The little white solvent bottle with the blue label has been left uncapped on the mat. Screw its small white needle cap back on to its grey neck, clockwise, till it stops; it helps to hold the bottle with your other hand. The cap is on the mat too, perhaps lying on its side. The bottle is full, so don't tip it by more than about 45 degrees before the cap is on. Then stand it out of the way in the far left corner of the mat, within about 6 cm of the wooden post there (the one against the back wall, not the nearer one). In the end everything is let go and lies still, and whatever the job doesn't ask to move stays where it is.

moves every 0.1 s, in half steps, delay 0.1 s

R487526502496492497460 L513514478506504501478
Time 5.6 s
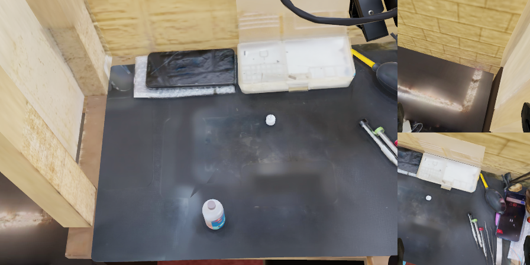C564 R545610340488588545595498530098 L411612297475557578595498532098

R473550505491482492460 L525528454512508502478
R462566505488476489463 L538532444515512505489
R462570507488474487481 L557526460521518508500
R464576509488474487491 L569532479523522509500
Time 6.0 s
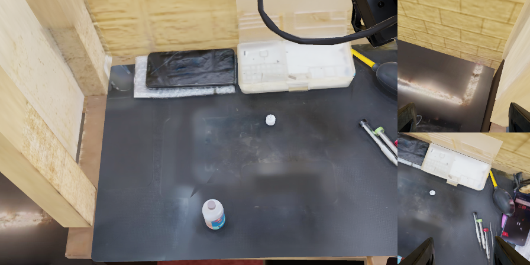C564 R540618340486591539592498539045 L414619289474554580594497533077

R466576509488474487500 L568542487519522506500
R466574508488472487500 L571540504519520506500
R466572508486472487500 L572538518522518504500
R464574507487472485500 L565542521518510502500
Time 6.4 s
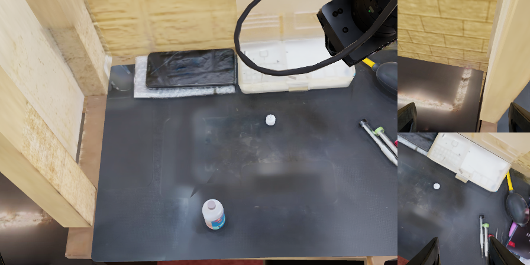C564 R534630341486594530585496552041 L426627288483544588598500519077

R466576508489472486500 L550546514516498499500
R466576506488472487500 L541544508516492499500
R468576506488472487500 L534542505518486500500
R466576506488472487500 L530538504518482500500
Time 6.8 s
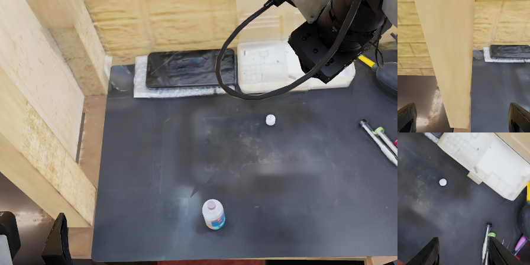C564 R527643343488597521576496564041 L442636291496536593600501503077

R466578506487472485500 L526536501520482500500
R469578504487472485500 L522534500520480500500
R471578504488472487500 L523532498518476500500
R471578504488470487500 L529534496515474497500
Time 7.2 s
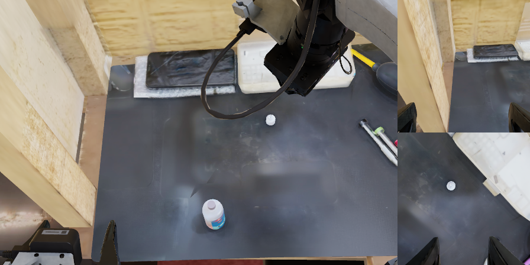C564 R521655344491599513566496575041 L454644292501528596600503498077

R471578502488470487500 L529540496511472498500
R473582503486470487500 L527544495509470498500
R477584502487470485500 L532542494511472498500
R479582502487470485500 L536540493511476496500
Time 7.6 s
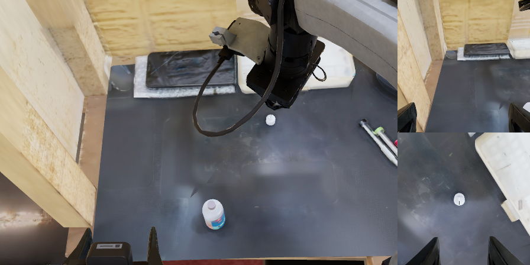C564 R516668345495600504554499584041 L465652291497524597600504502077

R485554501492478490500 L540542494513480494500
R493526503497488495500 L544540494514482493500
R495504505502494498500 L546542495513486494500
R497500505 L555536501514488489500
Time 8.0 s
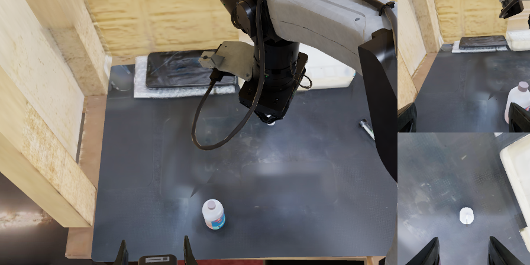C564 R514677344500600498545502589041 L473662290491521597599509507077

R497500505 L566528507516488483500
R495500505 L566526509513490484500
R495500505 L549514508513492484500
R497500504 L538512512513494484500
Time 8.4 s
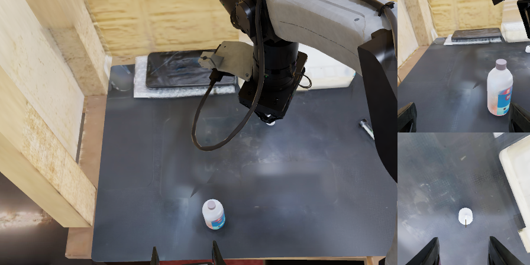C564 R514677345500600499544501590041 L481670290487518598599509511077

R499500504 L532514514510494490500
L528520514506496501500
L524516513505496503500
L520512514505496503500
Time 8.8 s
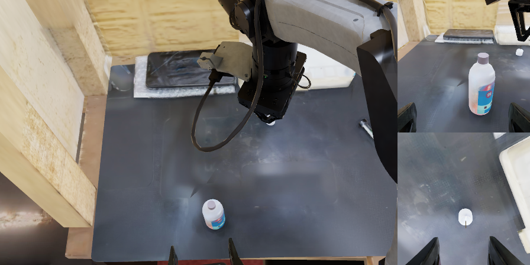C564 R514677345501600499544501590041 L487674292488515598599500512077

L516510513505496505500
R497498504 L514510511505496505500
R497498504 L512510511503496507500
R497498504 L512510511503496507500
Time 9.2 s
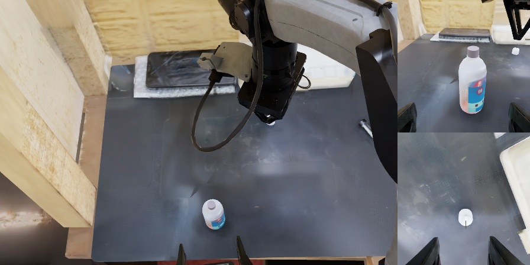C564 R514677345501600499544501590041 L489677293488514598599500512077

R497498504 L512506511504496503500
L511504508
L507500507
L505498507
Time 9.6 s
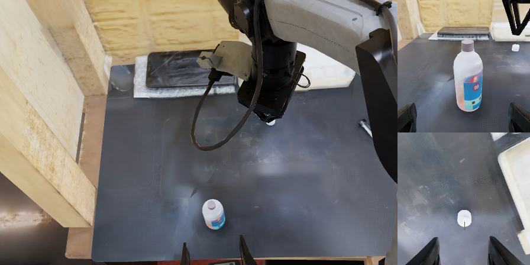C564 R514677345501600499544500590041 L490678294488513598599502512077

L505498505
L505500505
L505498505
L503498505
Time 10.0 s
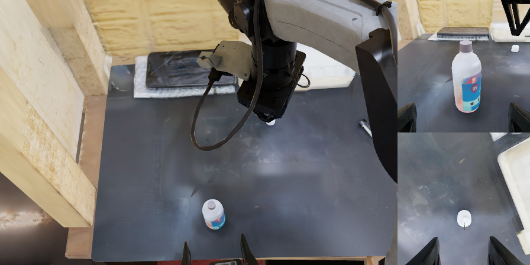C564 R514677345501600499544500590041 L490678294487513598599502512077

hold
hold
hold
hold
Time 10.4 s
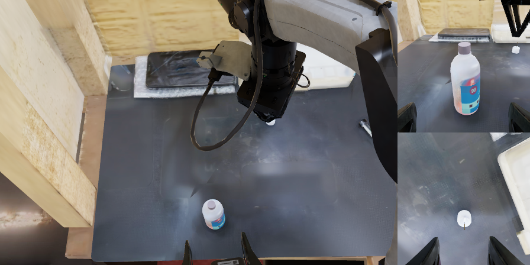C564 R514677345501600499544500590041 L490678294486512598599502514077

R502520498 L501504515502494498500
R504538499 L503508527502490498500
R510538490 L502508523501490504500
R519546477491502496500 L498506520501492504500
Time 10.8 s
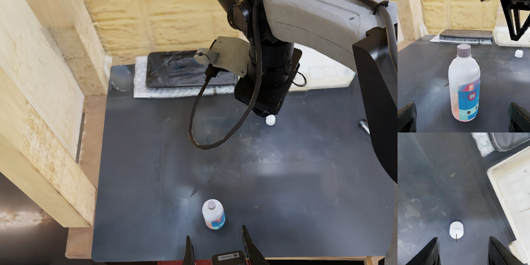C564 R512679348498600503544498590041 L491679297482511598598500518077

R517546477493502496500 L498502520501492504500
R516546479493502496500 L496506522499492506500
R519540475491502496500 L498504518499494504500
R519528477491502496500 L499504516
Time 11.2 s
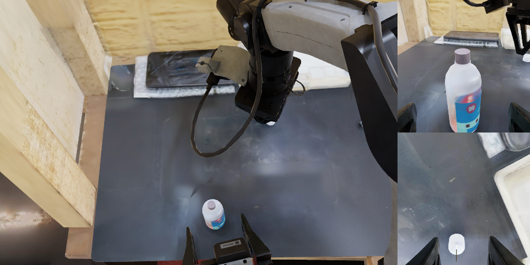C564 R512684348499600503543498590041 L490679301477510597597500523077

R518520479493502496500 L497504514499496504500
R516516481493502496500 L497504516499496506500
R516516479493502496500 L499502516501496504500
R516516479493502496500 L497504516501496504500
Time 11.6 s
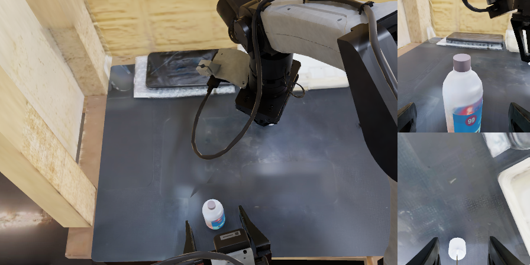C564 R512685348499600503543498590041 L490679303474509596596499526077

R516514481493502495500 L498506510498498508500
R513510486 L499504504496500507500
R508506491
R506504491
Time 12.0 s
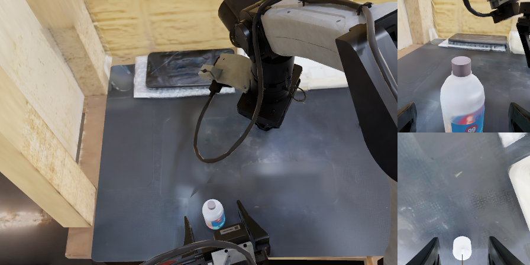C564 R513686346500600501543500590041 L489680305472508596596501528077

R505502495
hold
hold
L504496501
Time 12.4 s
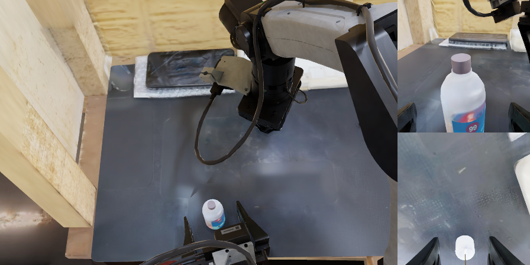C564 R514687345500600500543500590041 L489680305472508596596503528077

L504496501
L504496501
L504496501
L504496501
L504496501
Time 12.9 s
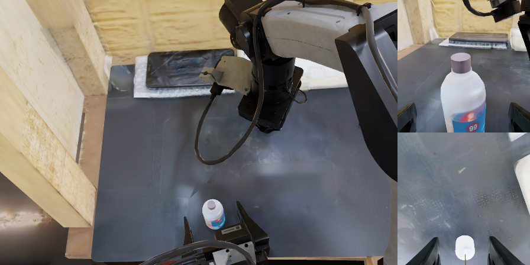C564 R514687345500600500543500590041 L489680305472508596596503528077

hold
hold
hold
hold
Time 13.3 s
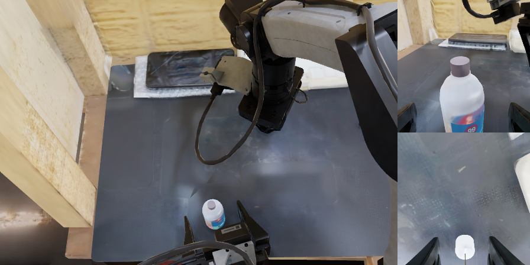C564 R514687345500600500544500590041 L489680305472508596596502528077

R502500498502500500494 L502500500500500500494
R504500499502500500494 L500500500500500500494
R504500499502500500489 L500500500500500498489
R501494504502500502489 L500500500500500498489
R497494504502500502489 L500500500500500500489
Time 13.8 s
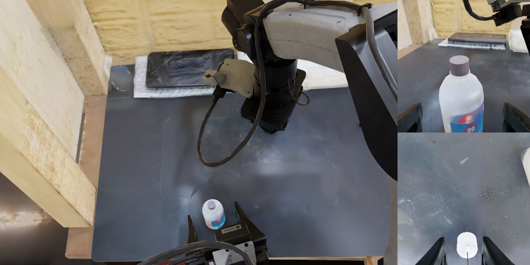C564 R515688344501600499544501590028 L489680305472508596596502528065

R495494503504498503489 L500500500500500500489
R495494505504498503489 L500500500500500500489
R495494503504498503491 L500500500500500500489
R495494503502498502492 L500500500500500500489
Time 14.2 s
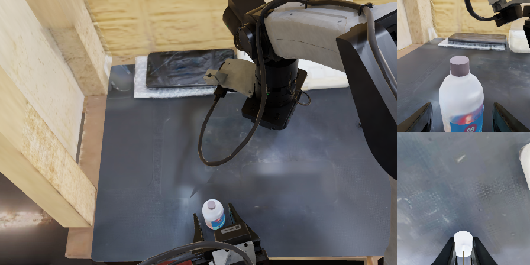C564 R515688344502600499544501590014 L489680305472508596596502528048

R495494503502498502493 L500500500500500500489
R497494504504498503495 L500500500500500500489
R497494504502500502504 L500500500500500500489
R497494504 L500500500500500500489
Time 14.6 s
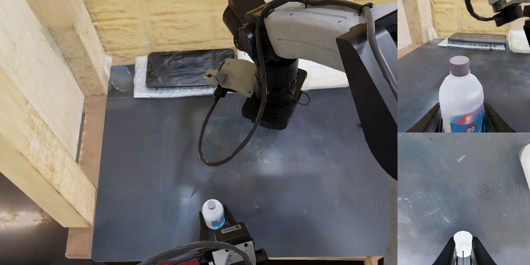C564 R515688344502600499544500590014 L489680305472508596596502528031

R497494504 L500500500500500500489
R497494504 L500500500500500500489
R497494504 L500500500500500500489
R498496502 L500500500500500500489
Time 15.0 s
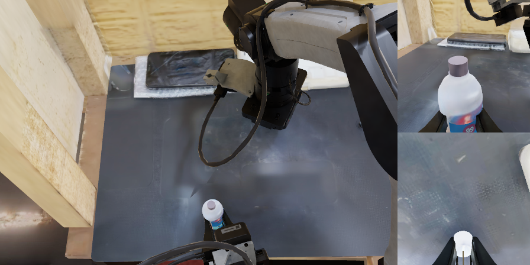C564 R515687344501600499544500590014 L490680305472509596596502528021

R498498502 L500500500500500500494
L500500500500500500494
L500500500500500500494
L498500500500500500504
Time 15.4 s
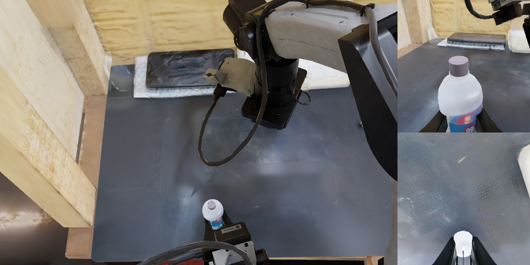C564 R515687344501600499544500590014 L490680305472509596596502527021

R496464499502492500500
R495430495502484500500
R488412498504470501500
R480412506507460504500
R480424498505452503500
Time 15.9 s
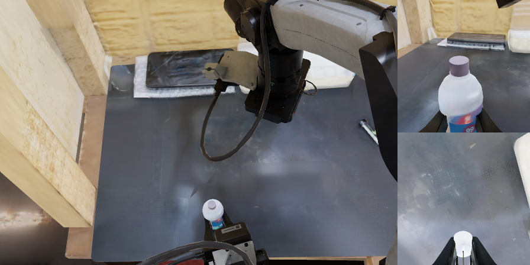C564 R516677343501600498538501593014 L490680305473509596596502527021

R478432487504446501500
R471434480504444501500
R468434477504444501500
R465440471504444501500
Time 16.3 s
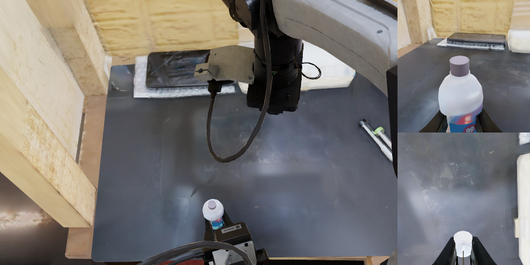C564 R514666340501600499514501599014 L490680305473509596596502527021

R462446466504444501500
R460456457504444501500
R458464453504446501500
R457476449502446500500
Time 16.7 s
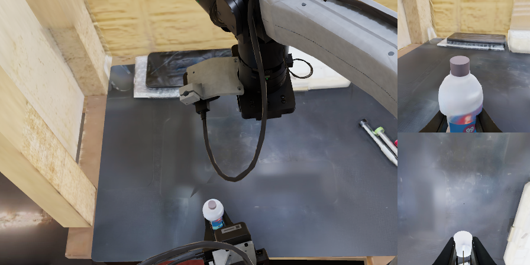C564 R508658333500600500486500599014 L490680305473509596596501527021

R458484445500448500500
R461494441500448498500
R461500437498448498500
R467510432499448496500
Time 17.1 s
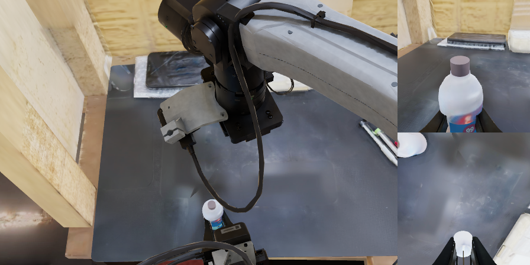C564 R500655325498600502460498592014 L490680305473509596596502527021

R469516431497450495500
R470522433497450493500
R473522442499456496500
R480520455499464496500
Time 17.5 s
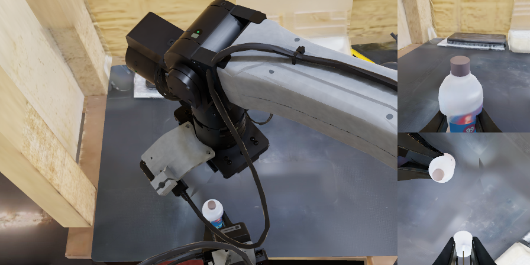C564 R494656314499600501438498578014 L490680305473509596596502527020

R487520463499474496500
R488522469499480496500
R490524469499484496500
R493522474499488496500
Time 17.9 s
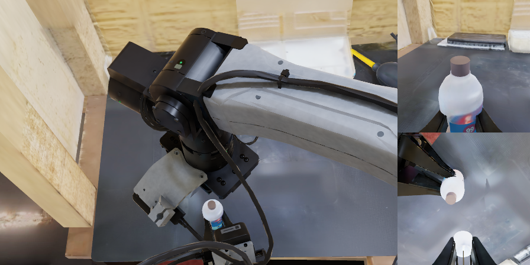C564 R491658309498600501428498569014 L490680305473509596596502527020

R494520476499490496500
R496520479499490496500
R494520478499490496500
R496520477499490496500
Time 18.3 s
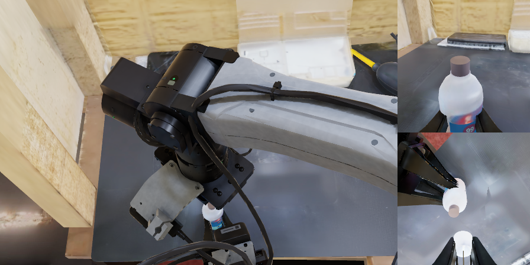C564 R489659307498600501425498566014 L489680305473509596596502527020

R498518481499492496500
R501516486497494493500
R502514490499496496500
R502512490499496496500
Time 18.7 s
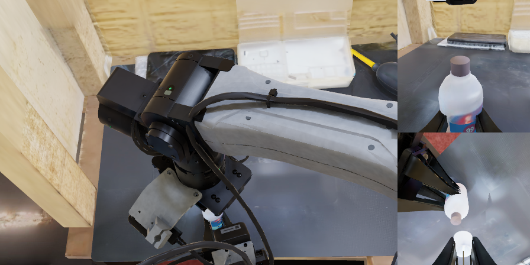C564 R489660305498600501424498565014 L489680305473509596596502527020

R502514490499496494500
R502512490499496494500
R504512493499496496500
R505512497
R502508498
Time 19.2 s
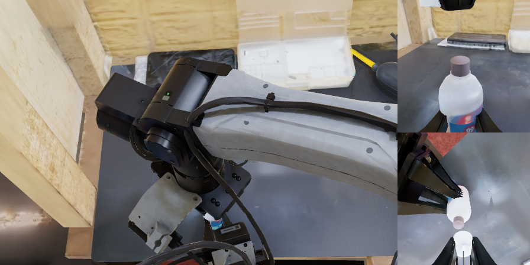C564 R489661304499600500423499563014 L489680305473509596596502527020

R500504500
R500504502
R500504502
hold
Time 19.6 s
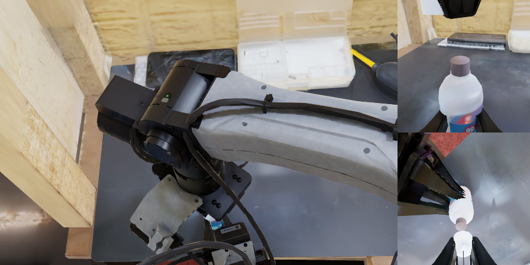C564 R489661304500600500422500563014 L489680305473509596596502527020

hold
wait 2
R505506503
R509510504500502500500
R516512503
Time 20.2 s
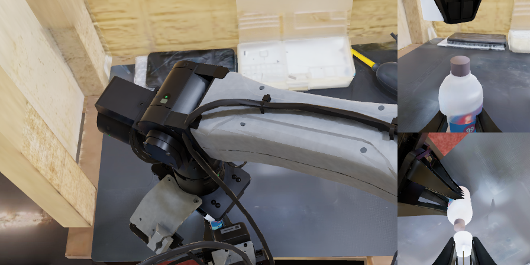C564 R489662304500600500422500563014 L489680305473509596596502527020

R515510505
R511508504
R507508505
R505506505
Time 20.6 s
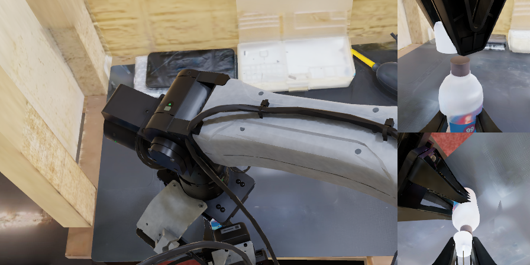C564 R490665303501600500422501562014 L489680305473509596596502527020

R505500507
R505496505
R505496507
R505496507
R505496507
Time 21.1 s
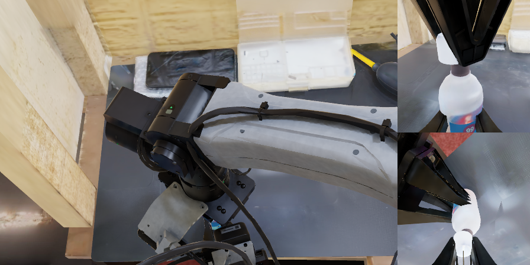C564 R490666303501600500422501562014 L489680305473509596596502527020

R503494505
R502494502
R500494500
R500494500
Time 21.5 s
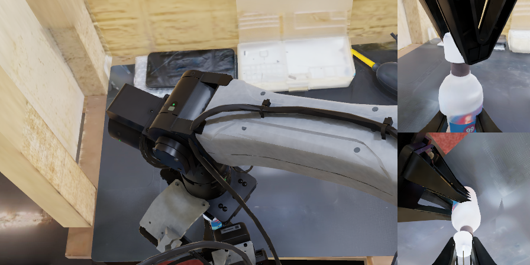C564 R491666304501600500422501563014 L489680305473509596596502527020

hold
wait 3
R502504502
R501508506
R501512504
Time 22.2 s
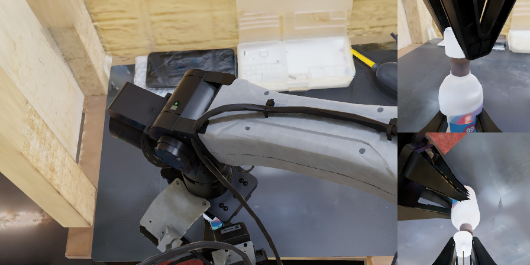C564 R491666304500600500422500563014 L489680305473509596596501527020

R500516502
R500518500
R498518500
R500514500
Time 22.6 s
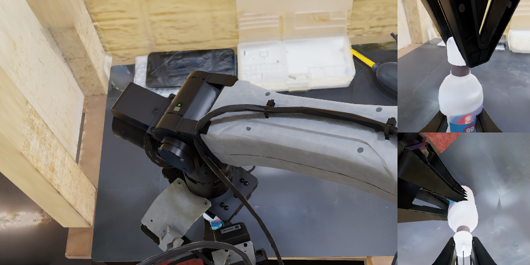C564 R491667305499600501422498563014 L489680305473509596596501527020

R500512500
R500510500
R500510500
R500510500
R500510500
R500510500
R500508500
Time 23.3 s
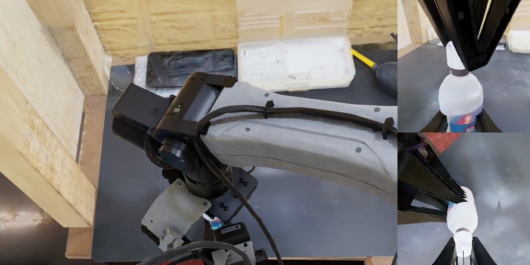C564 R491668305499600501422499563014 L489680305473509596596501527020

R500506500
hold
hold
hold
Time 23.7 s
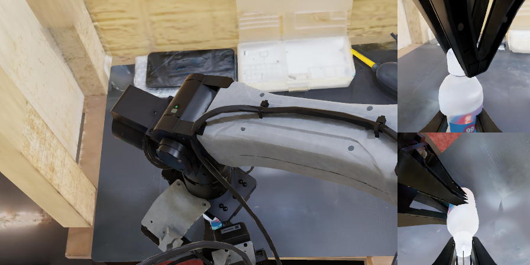C564 R491669305500600500422500563014 L489680305473509596596501527020

hold
R500500500500502500514
R500500500500502500514
R500500500500500500509
hold
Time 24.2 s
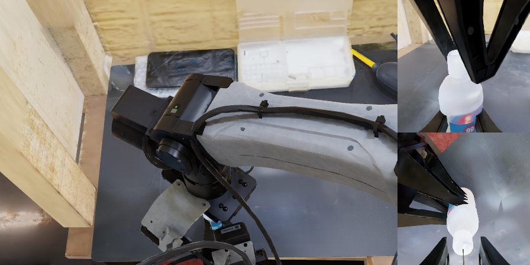C564 R491669305500600500422500563027 L489680305473509596596501527020

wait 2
R499498496
R495498493
R495498493
R497498493
R499498496
R499498496
R497498495
R497498495
R499498496
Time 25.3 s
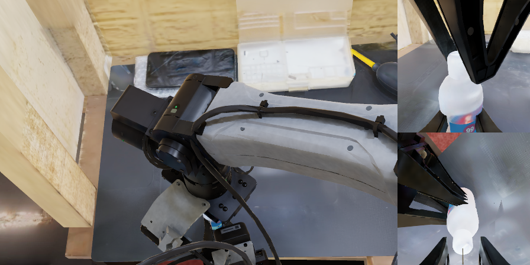C564 R491669305500600500423500563027 L489680305473509596596501527020

R499498496
R498498498
hold
hold
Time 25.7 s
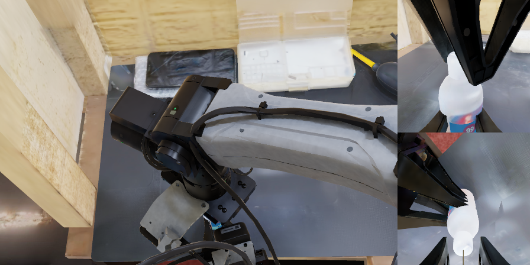C564 R490669305500600500423500564027 L489680305473509596596501527020

hold
R498498500500500500494
R498498500500500500494
R498498502500500500489
R498498502500500500489
R498498502500500500491
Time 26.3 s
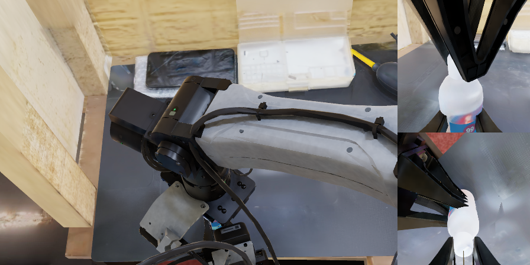C564 R490669304500600500423500564016 L489680305473509596596501527020

R498498502500500500493
R498498502500500500495
R498498502500500500495
R498502502500516500504
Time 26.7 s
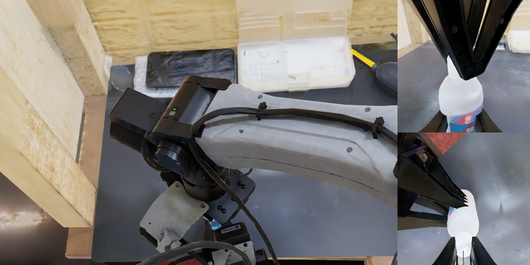C564 R490669304500600500423500564014 L489680305473509596596501527020

R500506500500532500500
R500506500500562500500
R500504500500584500500
R502504498500600500500
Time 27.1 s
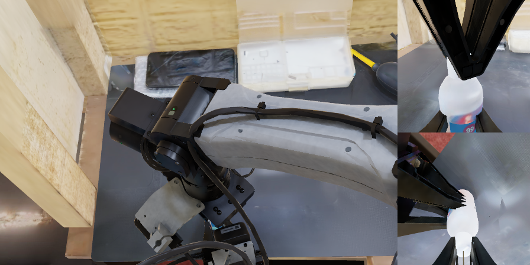C564 R490669305500600500435500576014 L489680305473509596596501527020

R502504498500606500500
R503506496500610500500
R503506496500612500500
R503506496500614500500
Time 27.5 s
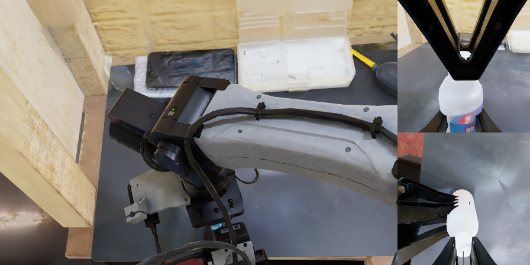C564 R491669305501600500480500598014 L489680305473509596596501527020

R503504496500614500500
R503504496500616500500
R500504498500622502500
R502506498500592502500
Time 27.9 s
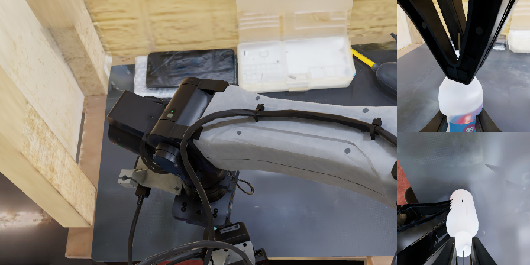C564 R491669304502600500529499596014 L489680305473509596596501527020

R502504498500562502500
R502504498500538502500
R502506498500524502500
R502506498500516502500
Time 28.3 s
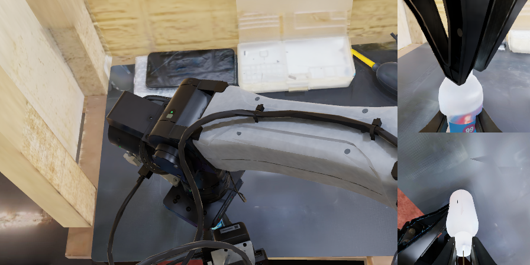C564 R492669304502600500554499584014 L489680305473509596596501527020

R502504498500514502500
R502504498500510502500
R502504498500506500500
R502504498
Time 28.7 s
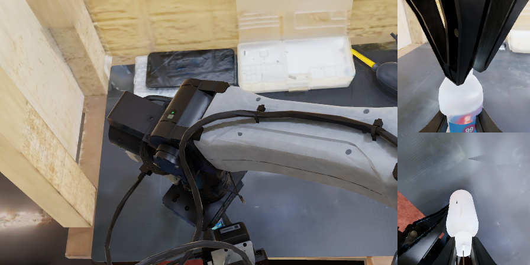C564 R492669304501600500558499581014 L489680305473509596596501527020

R502504500
R502504500
R502504498
R502504498
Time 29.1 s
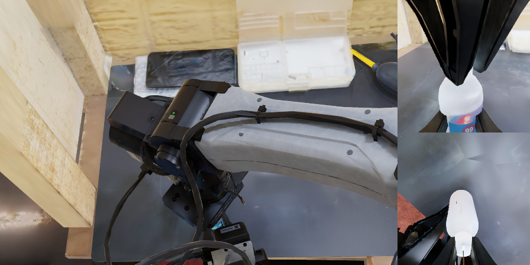C564 R492669304501600501560499580014 L489680305473509596596501527020

R502502498498498500519
R502500500498498500519
R502488498498496498511
R500478498500494498500
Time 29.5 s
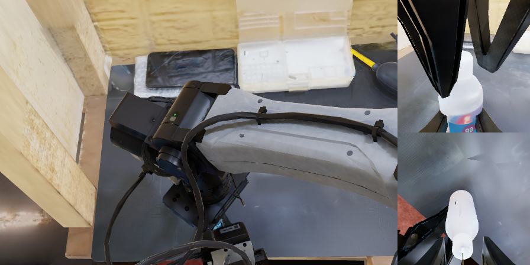C564 R492670303501600500562499579032 L489680305472508596596501528020

R504458501500492500500
R503438505502492502500
R513418505503486507500
R524406505504480509500
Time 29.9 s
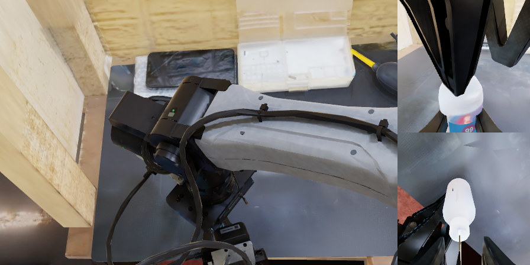C564 R495667302505600498562498578032 L489680305472508596596502528020

R521412508506478511500
R531424510506470511500
R547432507504466509500
R550440506505466507500
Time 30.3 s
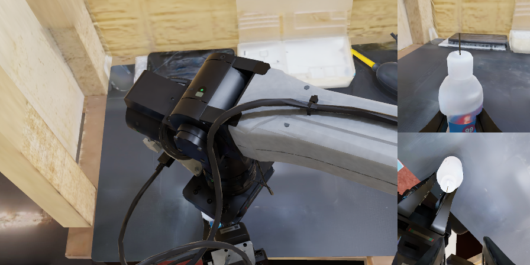C564 R501657302504600499558499581032 L489680305472508596596502528020

R557450501505462507500 L486490518498496500500
R570462497503460505500 L470478537498494500500
R570470496502462502500 L468472540496494497500
R544480496500468500500 L462474548496494499500
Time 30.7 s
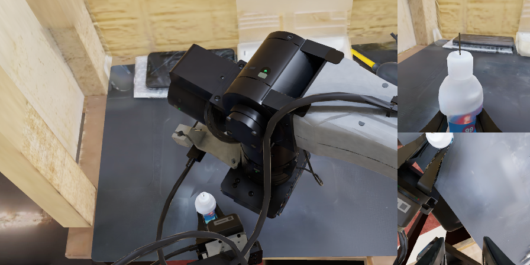C564 R511650302501600500549499587032 L486678308468509594595501532020

R518488500500474500500 L457480553494496501500
R511494498498482498500 L460490547494498501500
R509494498498486498500 L462490550496500499500
R509494498498488498500 L461490555498500500500
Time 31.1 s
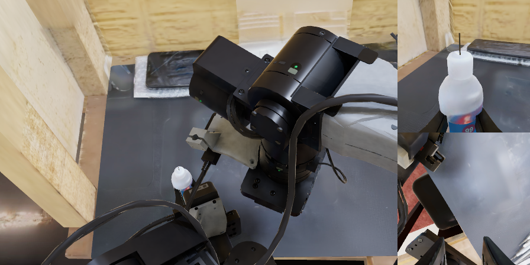C564 R514649302500600501543499590032 L478676317462511592593502538020

R509494498498488498500 L466492548
R506494499500490500500 L467496553498502502500
R502494500502494500500 L468498561500502502500
R500494500 L473498554
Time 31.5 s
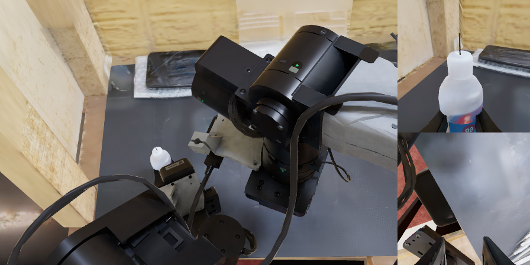C564 R515649302501600500539500592032 L470675324458512590591500542020

R500494502 L469506555497504504500
R498494502 L466508560497504504500
R498496502 L473506556
R498496502 L472506558500504502500
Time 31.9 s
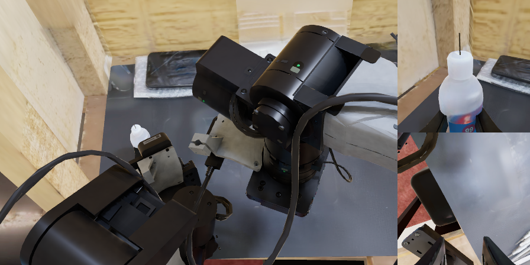C564 R515648301501600500538500592032 L462675333455512588589501546020

R498496502 L469506563500504502500
R498496502 L473504556
R498498502 L470508557499504504500
R498498502 L472512560497504504500
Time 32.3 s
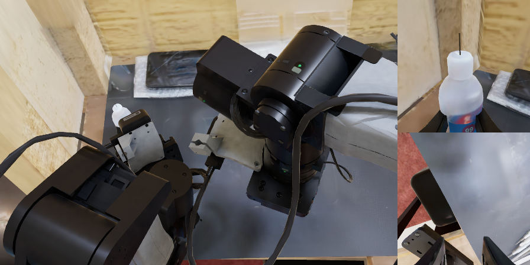C564 R515648301501600500538500592032 L455675342453511587588499548020

R498498502 L474514558497504504500
R498498502 L481514553
R498498502 L493516547499506504500
L498518542497506504500
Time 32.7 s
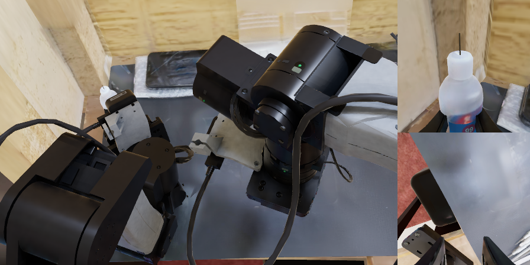C564 R515648301501600500538499592032 L449676350451510587587500549020

L499516536497504504500
L498512532
L500510522
L501516516
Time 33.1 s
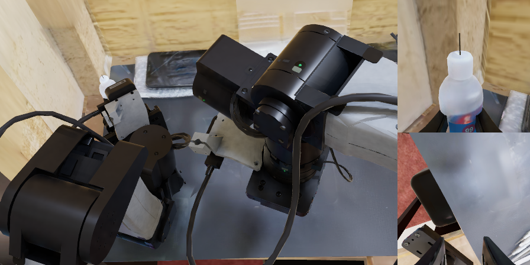C564 R515648302501600500538499592032 L448677355451510587587500549020

L503522515
L505524515
L503524515
L503520515500502502500
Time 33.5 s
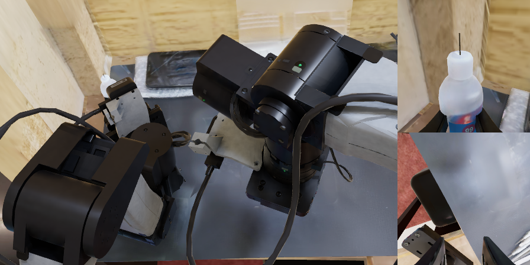C564 R515648302501600500538499592032 L448679357451510587587501549020

L502514513
L502510509
L501510506
L501510506
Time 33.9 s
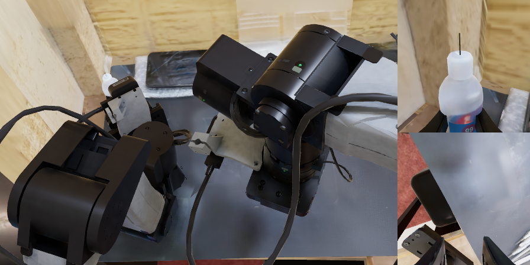C564 R515648302501600500538499592032 L448680358451510587587501549020

L501510506
L501510504
L502510502
L500510502
L500510502
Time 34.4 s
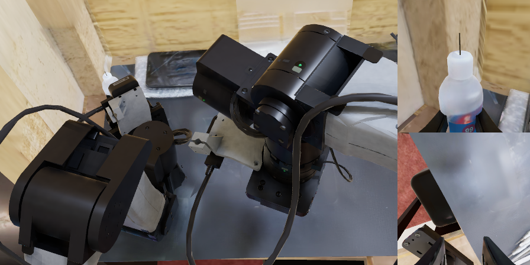C564 R515648302501600500538499592032 L448680358451509587587501549020

L500510500
L500510500
L502510498
L500508498
L500508498
L502508498
L502508498
L500508498
L502508498
L502508498
L500508498
L500504498498500500540
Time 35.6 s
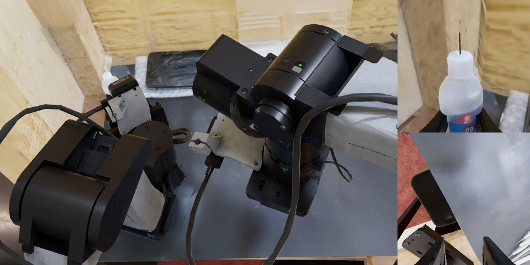C564 R515648302501600500538499592032 L448680359451509587587500549020

L502500498498500500540
L506474489500502500530
L514456478500504500509
L524438462502508500505
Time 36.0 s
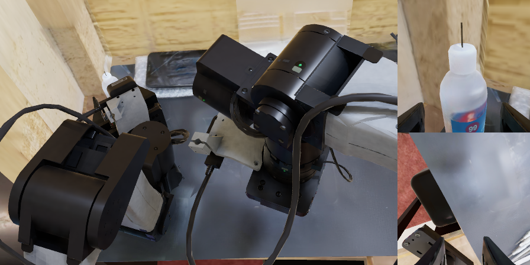C564 R515648302501600500538499592032 L448681358452511587588501548066

L532420451504510499500
L541406445511510498500
L541394445515508497500
L530412463515504495500
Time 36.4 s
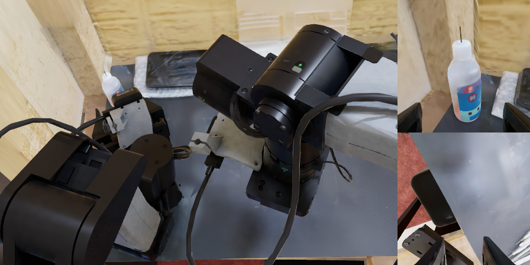C564 R515648302501600500538499592032 L452677350458515590591506541068

L512430480515498495500
L502448490513496496500
L500452492513494496500
L500450492513494496500
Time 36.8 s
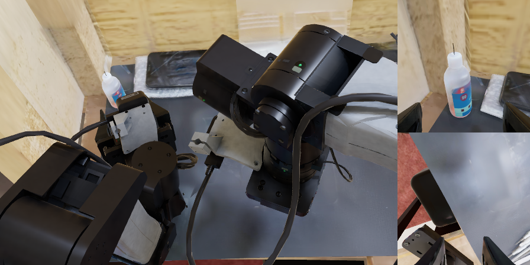C564 R515648302501600500538499592032 L455674348461515591592505539068

L499450494513494496500
L499454494513494496500
L497466495509496498500
L496484497504496499500
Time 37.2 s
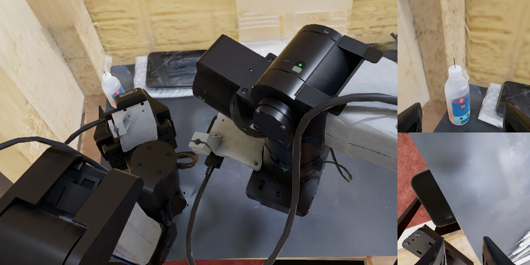C564 R515648302501600500538499592032 L455669347461511591592502539068

L498492498
hold
hold
hold
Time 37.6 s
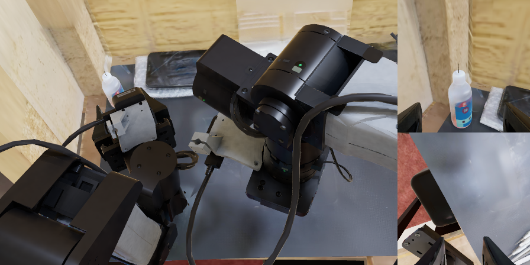C564 R515648302501600500538499592032 L455668347459510591591502541068

hold
hold
hold
hold
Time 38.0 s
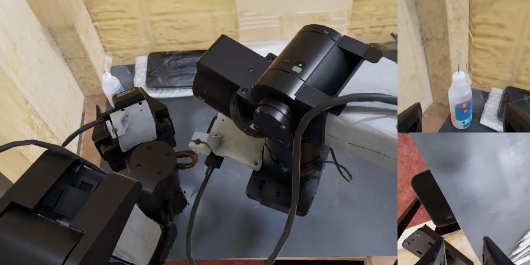C564 R515648302501600500538499592032 L455668347459510591591502541068

hold
hold
hold
hold
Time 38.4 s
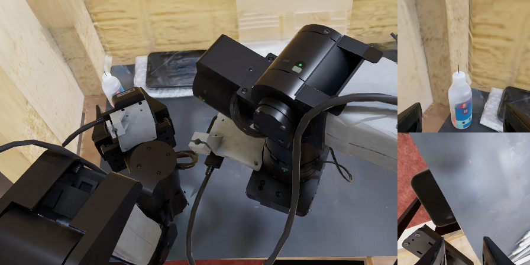C564 R515648302501600500538499592032 L455668347459510591591502541068

hold
hold
hold
hold
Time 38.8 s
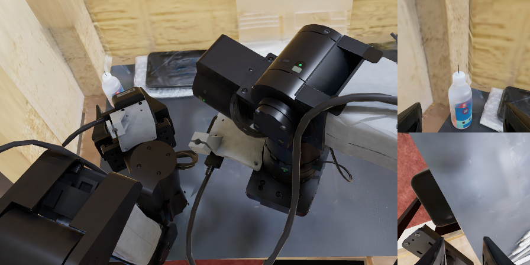C564 R515648302501600500538499592032 L455668347459510591591502541068

done
